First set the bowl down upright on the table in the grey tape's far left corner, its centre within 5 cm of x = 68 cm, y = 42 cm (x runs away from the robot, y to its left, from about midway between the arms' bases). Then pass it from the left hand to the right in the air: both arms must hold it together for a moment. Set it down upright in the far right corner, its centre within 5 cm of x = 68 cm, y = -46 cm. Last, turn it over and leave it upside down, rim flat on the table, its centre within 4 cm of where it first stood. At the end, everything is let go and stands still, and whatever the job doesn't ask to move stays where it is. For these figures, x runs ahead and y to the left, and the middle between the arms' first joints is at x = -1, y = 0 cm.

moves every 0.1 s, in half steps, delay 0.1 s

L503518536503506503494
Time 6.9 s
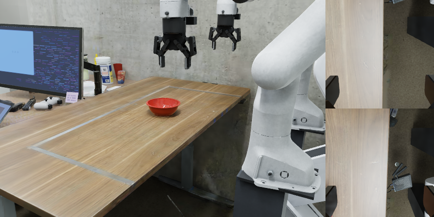C519 R570552604500600502588501452085e674468545 L510553496502600499587497452085e610467437

L508538572508510506494
L514560610511518512489
L520578631514522513494
L521588637516526514489
L521590637518526514494
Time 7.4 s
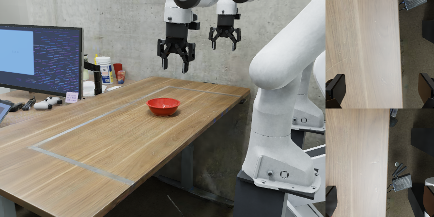C519 R570552604500600502588501452085e674468545 L511560513493600506581509442073e606465439

L520592633519528516487
L518592632519528516492
L516594632519530516489
L515594630519532516495
L513598631519534516500
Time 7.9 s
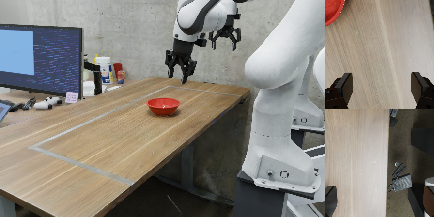C519 R570552604500600502588501452085e674468545 L514573538483596521567527431055e593461448

L511602629519532516500
L508608626516530514500
L505612623514528513500
L498604610511524510500
L492596597509516504500
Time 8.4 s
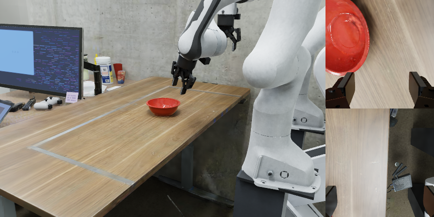C519 R570552604500600502588501452085e674468545 L516589559477591535548542423055e576461466

L484582572506506500500
L483568554
L491548537
L496528526
L496516516
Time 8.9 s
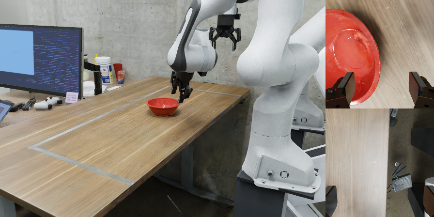C519 R570552604500600502588501452085e674468545 L515599567478590537546544423055e565465480

L496510509
L496508507
L500510506
L500510506
L502510506
L502510506
L502510506
L500510506
L500510506
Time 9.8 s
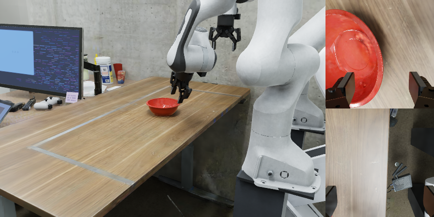C519 R570552604500600502588501452085e674468545 L514599568477590538546544423055e564466481

L500510506
L499510504
L499510504
L489538515
L478566526
L472586534
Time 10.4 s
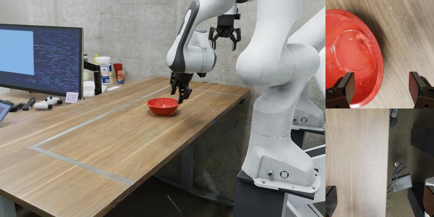C519 R570552604500600502588501452085e674468545 L513601569477590538546544423055e563467484

L469598539
L473590538
L476578535
L481558530
L484544525
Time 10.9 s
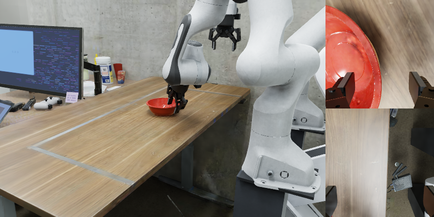C519 R570552604500600502588501452085e674468545 L510614574478590537546543422055e557475496

L488528518502498499493
L491516513502498499493
L494510508502498499495
L495506505
L497506503
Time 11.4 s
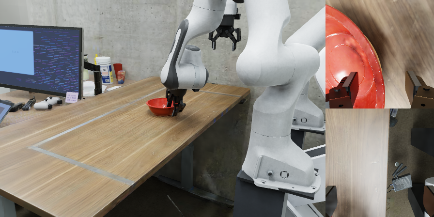C519 R570552604500600502588501452085e674468545 L509617575478590537545543422048e555478499

L497508503
L497508503
L497508503
L497508503
L497508503
L497508503502498499488
L497506503500500500488
L498504501500500500491
hold
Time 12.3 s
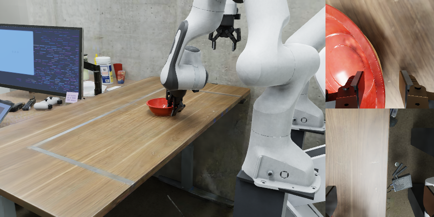C519 R570552604500600502588501452085e674468545 L509618576478590538546544423036e555478500

hold
hold
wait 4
L500500500500500500464
L500500500500500500464
L500500500500500500467
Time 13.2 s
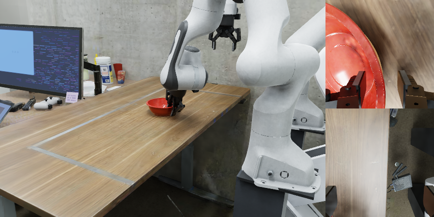C519 R570552604500600502588501452085e674468545 L508618576478590538546544423024e555478500

L500500500500500500476
L500500500500500500486
L501502498499500498492
L501502498500500500492
L501502498500500500492
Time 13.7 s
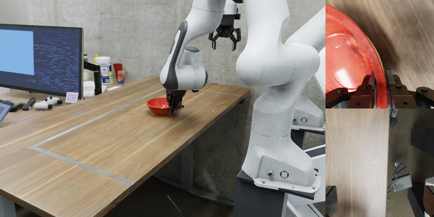C519 R570552604500600502588501452085e674468545 L508618576477590538546544423008e555478500

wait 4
L504490499
L503478497
L503458497
L503438497
L503426497
L504422493
L507438488
L510454483495502497492
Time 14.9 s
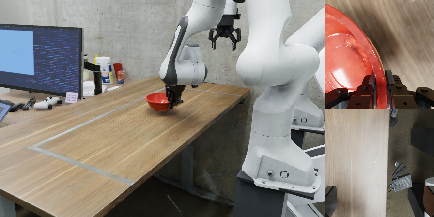C519 R570552604500600502588501452085e674468545 L507610578477589540546546424008e556476496

L512470482493502498492
L512480482493502498492
L511482485
L511482485
L511480487
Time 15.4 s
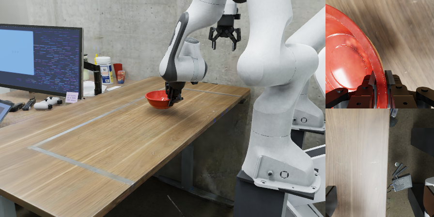C519 R570552604500600502588501452085e674468545 L507609578477589539547545424008e556474494

L509480487
L509480487
L509480487
L509480487
L509480487
L507480488
L506484490
L504490493
L503498495
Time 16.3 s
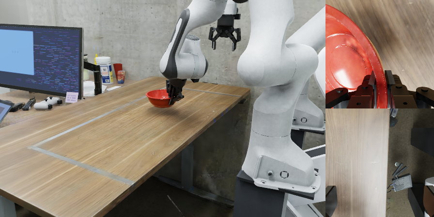C519 R570552604500600502588501452085e674468545 L508607576478590538546544423008e557472491

hold
hold
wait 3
L470488471
L440474443
L410466416
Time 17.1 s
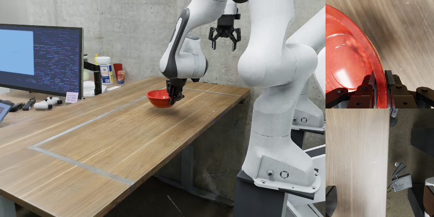C519 R570552604500600502588501452085e674468545 L507606574479590538547543423008e555471488

L421470426
L424472423
L456482449
L452484444
L463488460
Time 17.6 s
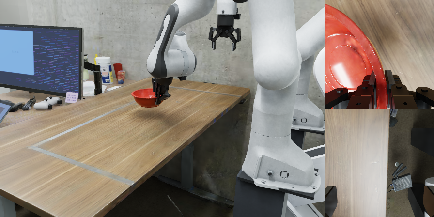C519 R570552604500600502588501452085e674468545 L492602561478590537548543424008e549469476

L441486441
L423486425
L405484411
L392488402
L389492405
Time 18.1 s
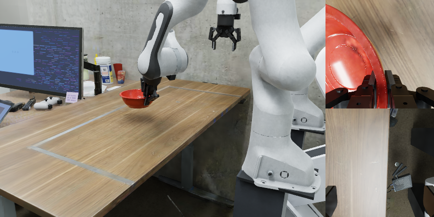C519 R570552604500600502588501452085e674468545 L479598546477591535547542422008e545468464

L389498415508504498492
L388498426510504497492
L383500431512504497492
L379500432512504497492
L377504433512504497492
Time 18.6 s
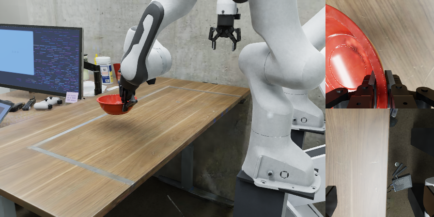C519 R570552604500600502588501452085e674468545 L460597524476591533547541422008e540470449

L377508431512504497492
L375516431512504497492
L374524429512504497492
L374536427512504499492
L373546426512504499492
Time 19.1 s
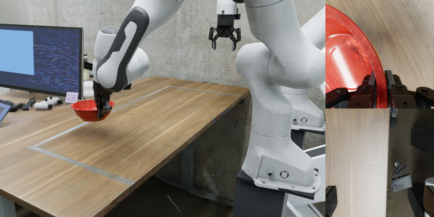C519 R570552604500600502588501452085e674468545 L438598504476591533547540422008e532478436

L377562431512504499492
L382574434510504497492
L401582451510504497492
L416588470510504499492
L438582493508504500492
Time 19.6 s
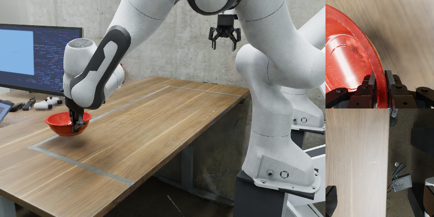C519 R570552604500600502588501452085e674468545 L423606488477591534547541422008e525488427

L454576508508504500492
L465562515506504500492
L471550516
L472542513
L476536512
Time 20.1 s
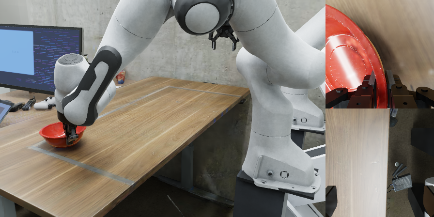C519 R570552604500600502588501452085e674468545 L418615486479591537547542422008e519497424

L478532512
L478528512
L484522510
L488520511
L492518510
L496516509
L496516509503500503538
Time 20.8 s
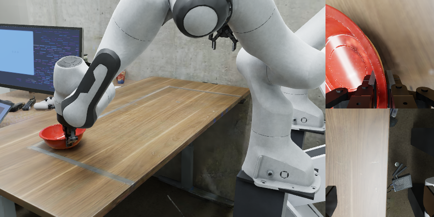C519 R570552604500600502588501452085e674468545 L418616486479591537547542422008e518498424

L496516509503500503538
L496516509503500503536
L496516509503500503527
L496516509503500503518
L496516509503500503509
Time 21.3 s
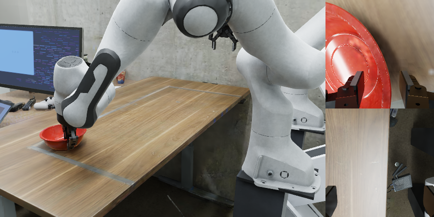C519 R570552604500600502588501452085e674468545 L418616486479591537547542422041e518498424

L496514507
L498512507
L497508503
L497508503
L497506503
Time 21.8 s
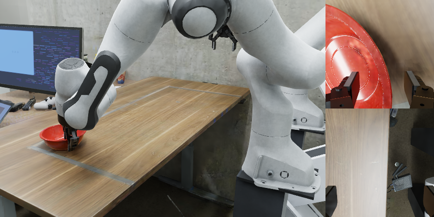C519 R570552604500600502588501452085e674468545 L418617487478590537546543423046e518498424

L497506503
L497506503
L497506503
L497506503
L497506503
L497506503
L496504501
L496502501
L496498501
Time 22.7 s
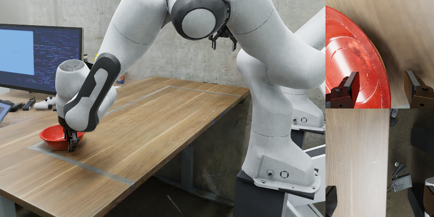C519 R570552604500600502588501452085e674468545 L418618487477590538546544423046e517499424

L496498501
L496498501
L496498499
L496498499
L496498499
L496498499
L496498499499500498460
L496498499499500498460
L496498499499500498460
L496498501499500498467
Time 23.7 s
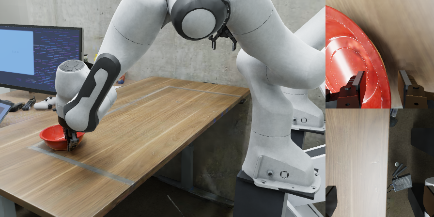C519 R570552604500600502588501452085e674468545 L418618487477590538546544423024e517499424

L496498501499500498476
L498500501499500498485
L500500500499500498492
L499500498499500498492
L499500498499500498492
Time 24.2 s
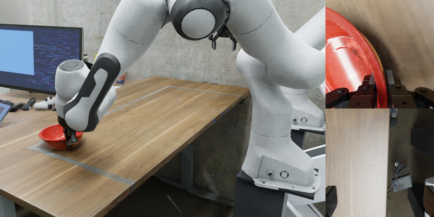C519 R570552604500600502588501452085e674468545 L417618487477590538546544423008e517498425

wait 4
L504470509
L511442520
L533416554499506498492
L556398579498510499492
R459504500500490506494 L582404601498512499492
R418510501501480510494 L601418610495514497492
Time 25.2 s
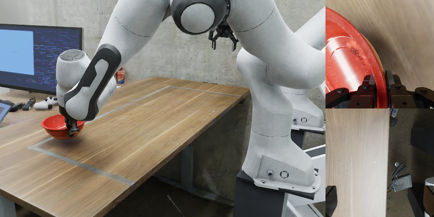C519 R569552604500600503588502453082e672468546 L419607499478588541542547422008e519494428

R376516499500468516489 L614440613493512496492
R351522498497458519493 L614454613493512496492
R344528497495454520490 L613466615493512496492
R347530500495452520494 L609470616493512498492
R352530503495452520490 L604474615494510500492
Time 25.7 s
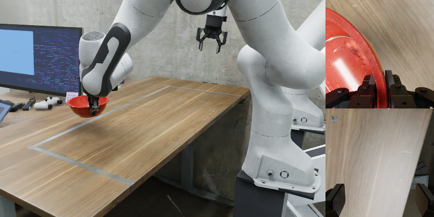C519 R547554603485599503596515475066e663463554 L436598524484589543533546417008e523486437

R356530504495452522494 L601476616494510500492
R358530504495452522492 L599478617494510502492
R361532505498452523495 L597480619497510503492
R356536504498452523500 L595482618497510503492
R355540505498452523500 L593486618497508503492
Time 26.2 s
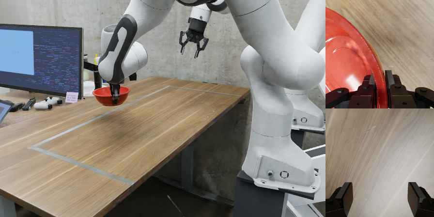C519 R524558602471596496595529504054e646460564 L453596550491589544523545414008e524482450

R348550502500452523500 L587490612497506503492
R342558504502454522500 L577492606497504505492
R358564504503462518500 L558490586497502505492
R375568506502470514500 L542490568
R404562506503482510500 L524488543499498504492
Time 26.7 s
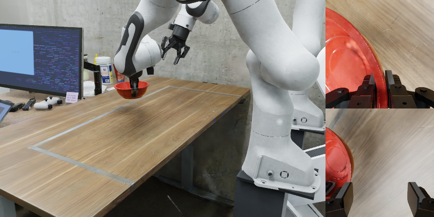C519 R504565600462591486587541526054e627461569 L468595571495590544517544412008e525482461

R427552506502490508500 L511490526499496504492
R450534507503494505500 L502492508499494504492
R466518505 L498494499499494504492
R476506502 L497494495499494504492
R480502503 L497492495499494504492
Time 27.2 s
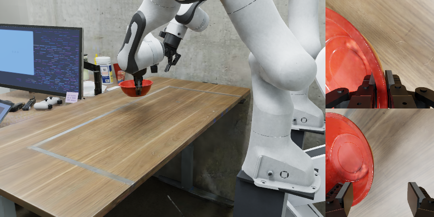C519 R495573601461591485585542532054e615464571 L471595576495590544516544411008e525482465

R482502503 L499492496499494504492
R484504502 L499492496499494504492
R484504502 L499492496499494504492
R484506502 L499492496499494504492
R486506502 L499492496499494504492
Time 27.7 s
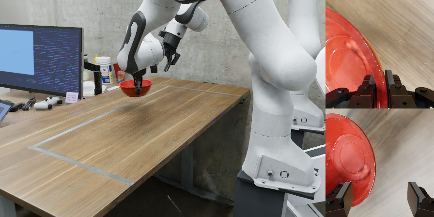C519 R494572601460590485584543532054e615464571 L471595576495590544516544412008e525482465

R486506502 L501492496499496504492
R488506501 L503494495
R488506501 L502498493
R488506501 L504500493
R488506503 L504502493
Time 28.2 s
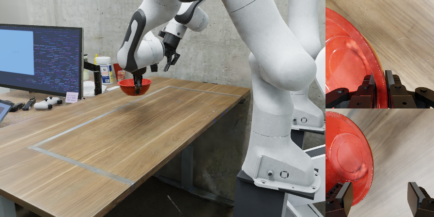C519 R494572601460590485584543532054e615464571 L470594576493590543517544412008e526481466

R488506503 L504502493
R490506503 L506502492
R490504503 L506502492
R492504502 L506502492
R492502502 L506502492
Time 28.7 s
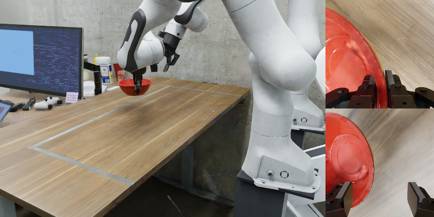C519 R493573601459590485584543532054e614464571 L470594576492590543517544412008e526481466

R494502502 L506502492
R494502502 L504502493
R496502501 L504502493
R496502501 L503500495
R496502501
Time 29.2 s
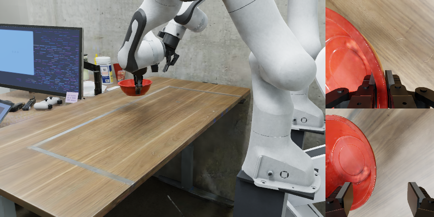C519 R493573601459590485584543532054e614465571 L471594576492590543517544412008e526481466

R496502501
R496502501
hold
hold
hold
hold
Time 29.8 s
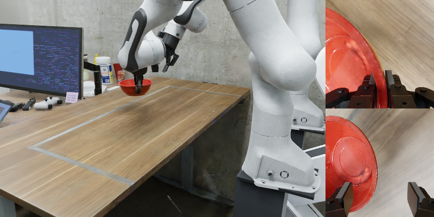C519 R493573601459590485584544532054e614465571 L471594576492590543517544412008e527481466

hold
hold
hold
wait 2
R482528494
R462556487498500499500
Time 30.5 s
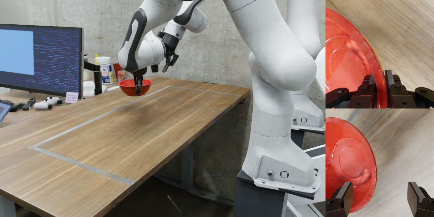C519 R492573601459590485584544532054e612465571 L471594575492590543517544412008e527481465

R450578484
R444590484
R451582486
R458566488
R467544492
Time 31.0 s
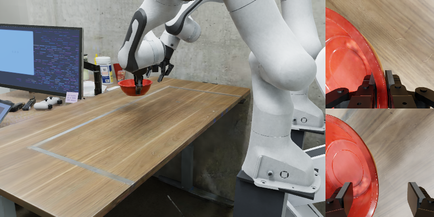C519 R486588598460590484585543532054e602470571 L471594576492590543517544412008e527481465

R472528495
R480512495497500503493
R487502497497500503493
R491498498
R494496500
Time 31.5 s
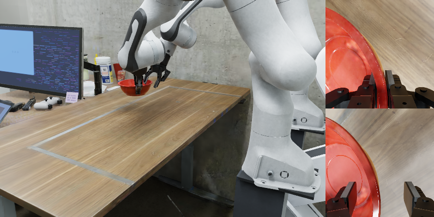C519 R483592598460590484584543532047e597473572 L471594575492590543517544412008e527481465

R496496499
R496498499
R496498499
R496498499
R496498499
R498498499
R498498499499500502488
R498500501500500500488
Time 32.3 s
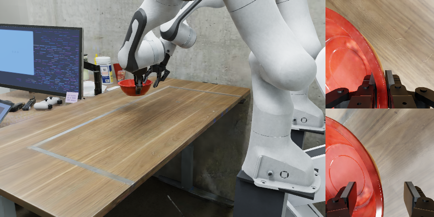C519 R482591598459590483584544532043e597473572 L471594576492590543517544412008e527481465

R499500498500500500492
R499500498
hold
hold
hold
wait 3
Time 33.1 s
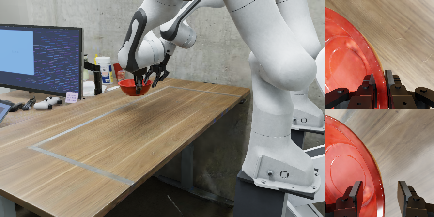C519 R482591597459590483584544532035e597473572 L471594576492590543517544412008e527481465

R501500502500500500464
R501500502500500500464
R500500500500500500469
R500500500500500500479
R500500500500500500488
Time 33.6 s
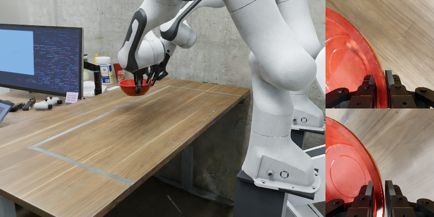C519 R482591597459590483584544532008e597473573 L471594575492590543517544412008e527481465

R501498502500500500491
R501498502500500500491
R501498502500500500491
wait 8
L500502500500500500537
L500502500500500500537
L500502500500500500536
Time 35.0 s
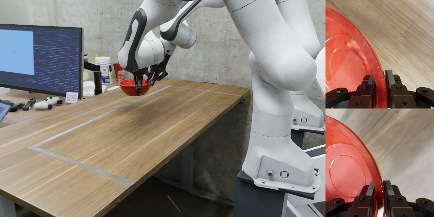C519 R482591598459590483584544531008e597473573 L471594576492590543517544412018e527481465

L500502500500500500527
R500500494 L500502500500500500518
R500500492 L500502500500500500509
R500500492
R500500492
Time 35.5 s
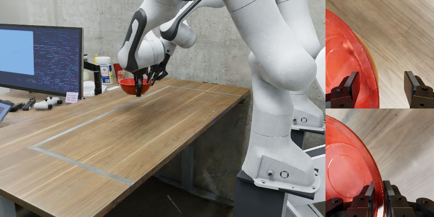C519 R482591598459590483584544531008e597473573 L471594576492590543517544412045e527481465

R500500492
R500500492
R500500494
R500500494
R501500496
L502468483
L504436466
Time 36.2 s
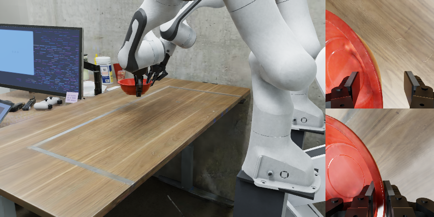C519 R482591597459590483584544531008e597473573 L471594576492590543517544412045e528479463

L505402439
L506384412
L505386385492502502500
L510396371488502503500
R523500540502506499492 L509420359488502501500
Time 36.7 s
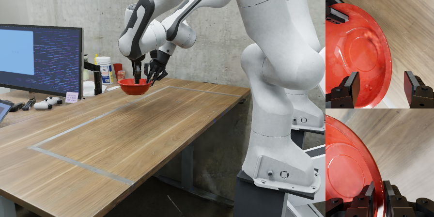C519 R482591597459590483584544532008e597473573 L470572566492587548518549414045e537473452

R545500577502514499492 L507438353488502501500
R565500615502522499492 L500464349490502501500
R581498636500528500492 L497478352491502498500
R588494640500532500492 L498494374495504497500
R591492635501534502492 L503498402499506496500
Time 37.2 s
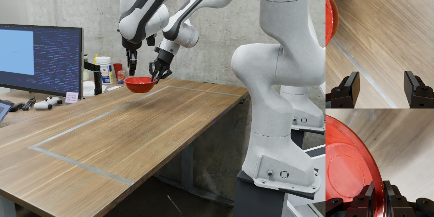C519 R490593617459590489588543522008e599473577 L467563539489590543519544412045e551467438

R587492626499536502492 L514500443501508496500
R586494622499538504492 L520500472501508496500
R583498621499540504492 L523500492499508496500
R584502623501540504492 L520500497499508496500
R582506623501540502492 L517502495498508499500
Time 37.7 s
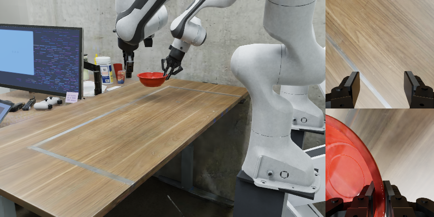C519 R503593640457590498590543505008e602472582 L466563533490589544519545413045e553468431

R580512624501542502492 L515502494498506499500
R578520624499542502492 L513502493497506497500
R574530627499542502492 L512502491497506497500
R571544628499540502492 L512502491497506497500
R563552632501536502492 L510502491497506497500
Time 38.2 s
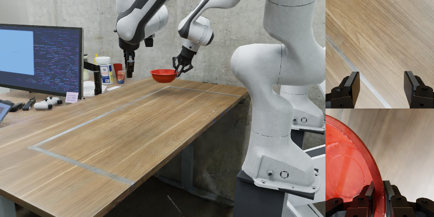C519 R520595665458590508589543483008e603474589 L467563533490589544518545413045e553468431

R554566629501530502492 L510502491
R549578624502522501492 L510502491
R534584601503514503492 L510502491
R523584579503508503492 L510502491
R506574554503506503492 L508500492
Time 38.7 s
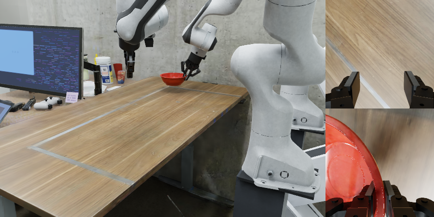C519 R531605683460591513586542472008e600479597 L467563533491590543518544412045e553468431

R497562536503504503492 L505498495
R490546525503504503492 L501496498
R489534520503504505492 L502496499
R492524517503504505492
R494520516503504505492
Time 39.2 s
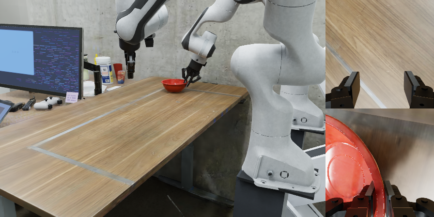C519 R531615687460591512586542471008e597486603 L468563532492590543517544412045e554468430

R498514515503504503492
R498510515
R501506510503504503492
R504504507
R505502503
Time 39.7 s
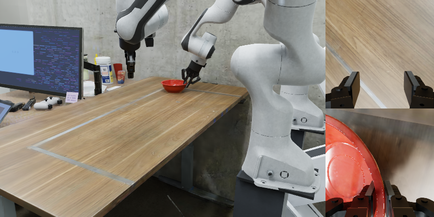C519 R531616688460591513586542472008e596487604 L468563532493590543517544412045e554468430

R508500500
R508500500501504504538
R508500500501504504538
R508500500501504504535
R508500500501504504526
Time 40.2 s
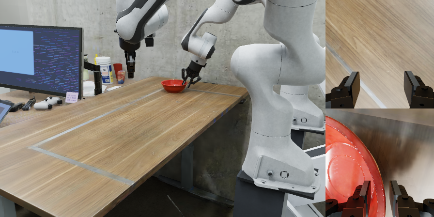C519 R531616688460591513586542472029e596487604 L468563532493590543517544412045e554468430

R508500498501504504516
R508500498501504504507
R508500498
R508500498
R508498498
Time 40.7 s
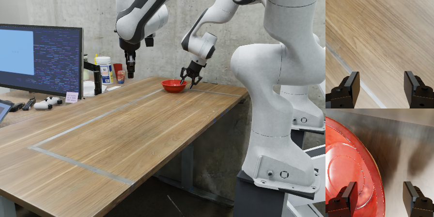C519 R531616688459590513586543472045e596487605 L468563532493590543517544412045e554468430

R508498498
R508500498
R508500498
R508500498
R507500496
R507500496
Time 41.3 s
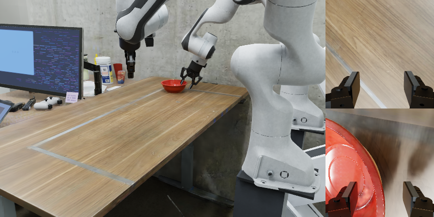C519 R531616688459590513585544471045e597487605 L468563532493590543517544412045e554468430

R507500496
R507498496
R505498497
R505498495
R505498495
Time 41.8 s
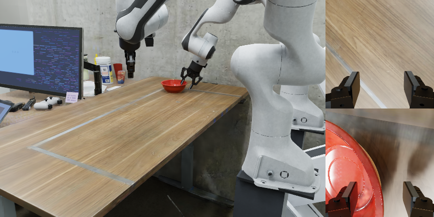C519 R532616688458590514585544471045e597486605 L468563532493590543517544412045e554468430

R505498495
R505498497
R505498497
R503498497
R503498497
R503498495
R509488494
R513478493
R513478493500500500488
R513482493500500500488
R511488493499500498492
R511494493
R509496496
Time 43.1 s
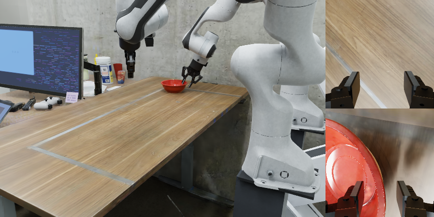C519 R532614688458590514585544471033e598485604 L468563532493590543517544412045e554468430

R509498496
R509498496
R509498496
R509498496
R509498496
R507496496499500498466
R508496498499500498466
R504496499499500498471
R504498499499500498481
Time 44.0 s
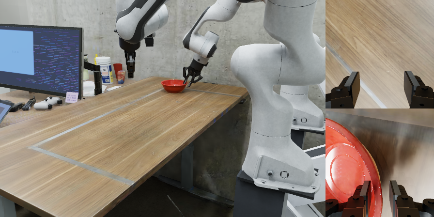C519 R533614687458590514585544471014e598485604 L468563532493590543517544412045e554468430

R502500499499500498490
R502500499499502498491
R502500499499502498491
hold
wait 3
R498470492495504497491
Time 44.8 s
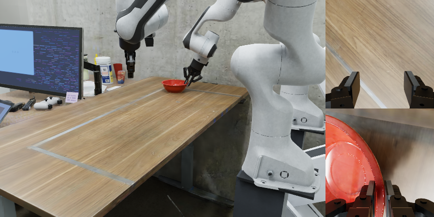C519 R533614688459590514585544471009e599484603 L468563532493590543517544412045e554468430

R494440483489506497491
R487418464475510492491
R480404447465514491491
R479410433456518489491
R479420427453520485491
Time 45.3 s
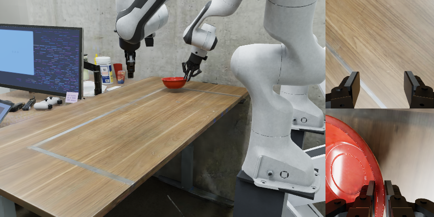C519 R532602682466594504585533460009e600479598 L468563532493590543517544412045e554468430

R477436426450520484491
R471444429452520483491
R468454432452520483491
R464458435452520483491
R464462435452520483491
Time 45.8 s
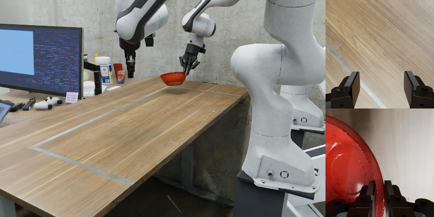C519 R529592666474594478581508441009e603475593 L468563532493590543517544412045e554468430

R463464437454518483491
R461470438454518481491
R457476439452518482491
R453482440452518483491
R447486439451518486491
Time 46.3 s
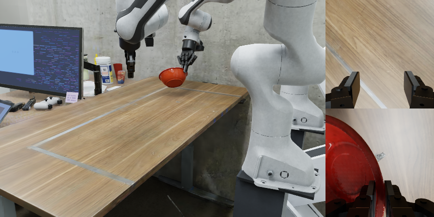C519 R526585651482587454571479433009e602477594 L468563532493590543517544412045e554468430

R442486437449520488491
R442484437448520489491
R442484437446520489491
R443482438446520491491
R443482438446522491491
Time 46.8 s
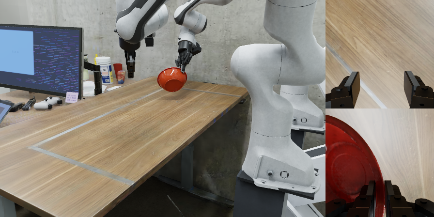C519 R522583637485573433557451434009e598481597 L468563532493590543517544412045e554468430

R443482438446522491491
R442480437446522491491
R442480435446522491491
R442480435445522494491
R442480435445522494491
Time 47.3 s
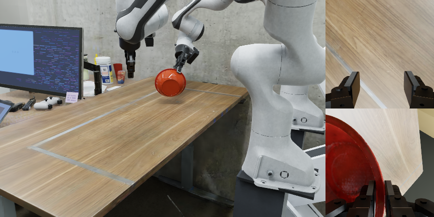C519 R517582624482554418542429443009e595484600 L468563532493590543517544412045e554468430

R446482434445522494491
R447482431445522494491
R450482428444524492491
R450482426444524492491
R450482426445526494491
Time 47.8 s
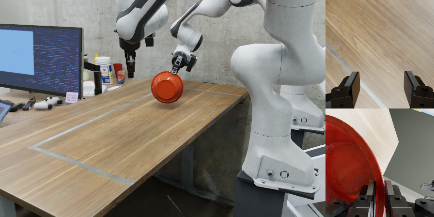C519 R510582610475531408526411463009e592488602 L468563532493590543517544412045e554468430

R450482426443526494491
R450484426443528494491
R452488426442528492491
R450496428444528492491
R450502428444528492491
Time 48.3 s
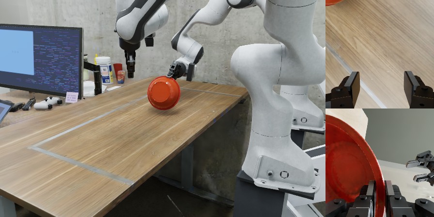C519 R504583593464507407511401489009e590491602 L468563532493590543517544412045e554468430

R454514444451526496491
R458526459461522500491
R465528484474518505491
R467526507483514506491
R468518519488512509491
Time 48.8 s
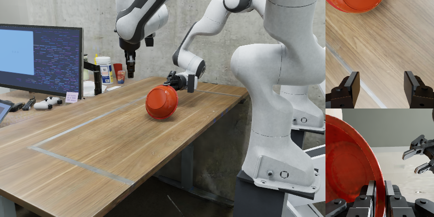C519 R502590580455490411502401511009e586496603 L468563532493590543517544412045e554468430

R467512523493512512491
R467514523495510514491
R466516519495510514491
R465516517495508514491
R467514517495508514491
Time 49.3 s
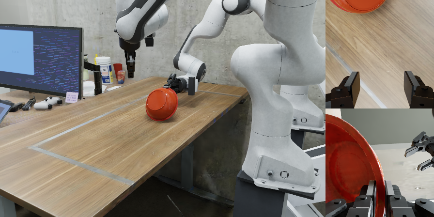C519 R502592581454489412501401512009e585498604 L468563532493590543517544412045e554468430

R467510517495508514491
R467506517497510513491
R467504517498510515491
R467502517498510515491
R467500517498510515491
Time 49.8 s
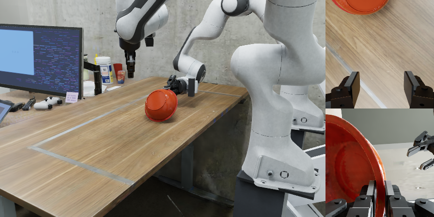C519 R502593581454488412501401513009e584500605 L468563532493590543517544412045e554468430

R467500517498510515491
R467500517498510515491
R467500517498510515491
R467500517498510515491
R471500516497508513491
R481500513496504509491
R490498509497502505491
R495494505
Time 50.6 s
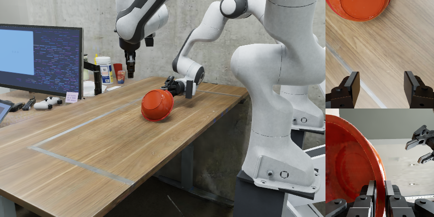C519 R498594582452485414506401513009e583502606 L468563532493590543517544412045e554468430

R497492503
R498492501
R498492501
R498492501
R499492502
R499492502
R499492502
R500492500
R500494500
R502494499
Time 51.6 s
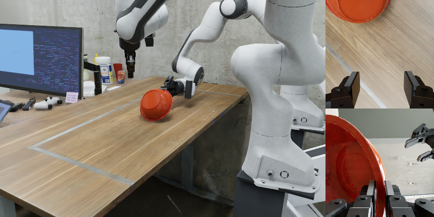C519 R497594583452485414507401513009e583503607 L468563532493590543517544412045e554468430

R502494499
R502496499
R502496499
R502496499
R502496499
R502496499
R502496499
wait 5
R503498503
R504496507
R507494513504500499491
R511492518507500496491
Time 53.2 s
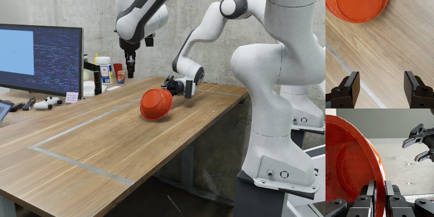C519 R497593583452484414508401514009e584503607 L468563532493590543517544412045e554468430

R516490523516500492514
R519488526524498488500
R524488527534498481506
R529490525541496475500
R534490520547496467504
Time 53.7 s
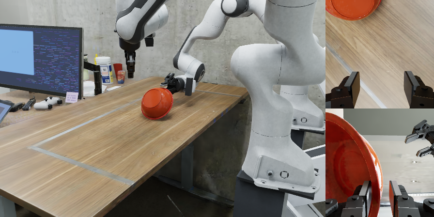C519 R498593589450493414505400505015e586498605 L468563532493590543517544412045e554468430

R535490516551496464506
R534496512553498464511
R534500510551498466505
R535510507547498467515
R535516509545500468510
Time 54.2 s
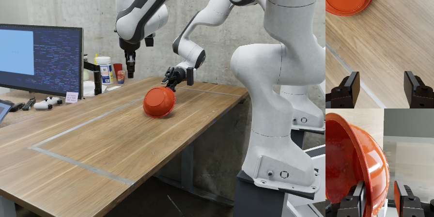C519 R500592593452524416490403478032e591487598 L468563532493590543517544412045e554468430

R536526511542500471518
R534530512540500471511
R532536510537502474520
R530542511533502477512
R527546509528502480523
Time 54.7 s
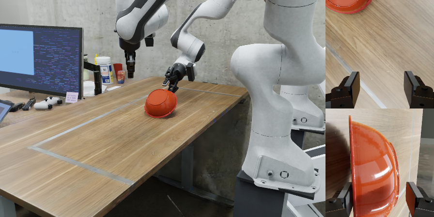C519 R502599595456546423479411459060e593482592 L468563532493590543517544412045e554468430

R527550509524500481513
R528554513520500482523
R525560518520500482514
R524566523524500481511
R523568523528500480500
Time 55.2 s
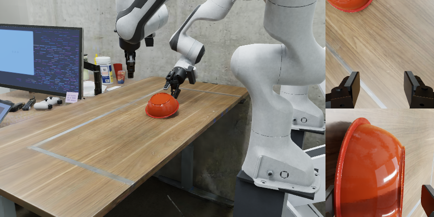C519 R504607596459556428474417451085e591483590 L468563532493590543517544412045e554468430

R520560522530500480500
R518550520532500479500
R521532526525500483500
R524518529519500487500
R528508538513502488500
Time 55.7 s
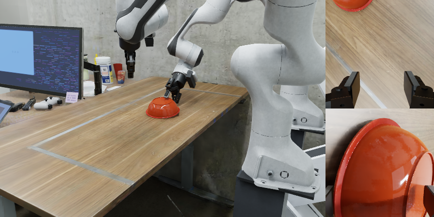C519 R505616597463566435469425441085e589484589 L468563532493590543517544412045e554468430

R532504545512502491500
R536502551510502491500
R536500551508500492500
R541494555506500492500
R542486559504500493500
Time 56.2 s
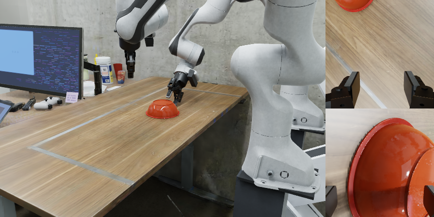C519 R508617604464569437467427440085e590484590 L468563532493590543517544412045e554468430

R543460563505500495500
R544436565505498495500
R537402556505498497500
R530376546505500495500
R525380531505502495500
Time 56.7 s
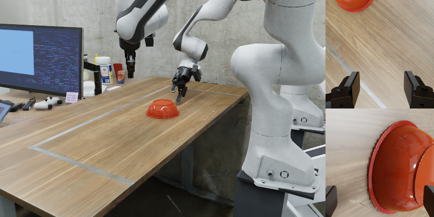C519 R514608614464569437468427439084e594481591 L468563532493590543517544412045e554468430

R522394519505502495500
R523430509505502495500
R525464502502502493500
R529486499502500491500
R529496501502500491500
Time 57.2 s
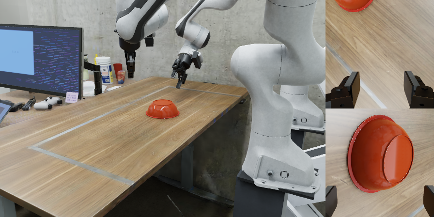C519 R513595616463569437468427439084e600475589 L468563532493590543517544412045e554468430

R526496504504502491500
R524496504504502493500
R522494505504502493500
R522494505504502493500
R522494507504502493500
R522494507504502493500
R522494507504502493500
R522494507504502493500
R522494507504502493500
R517492504503502495500
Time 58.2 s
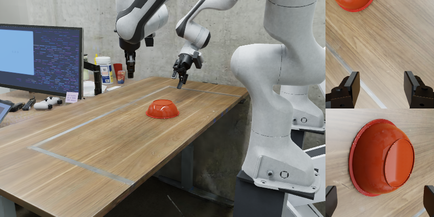C519 R515596617465569437467428439084e600475589 L468563532493590543517544412045e554468430

R513492501
R506492498
R503496495
R501498496
hold
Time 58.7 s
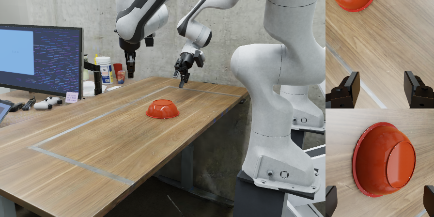C519 R516595617465570437466428439084e602474589 L468563532493590543517544412045e554468430

hold
hold
hold
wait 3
R501504504
R501504502
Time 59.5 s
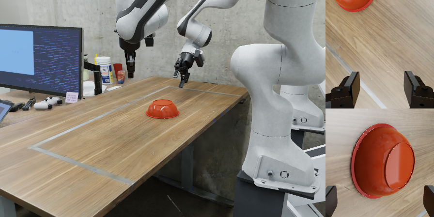C519 R516594616465570438466429439084e602474588 L468563532493590543517544412045e554468430

hold
hold
hold
hold
hold
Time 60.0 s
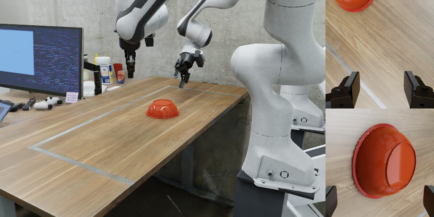C519 R517595616465570438465429439084e602474588 L468563532493590543517544412045e554468430

done
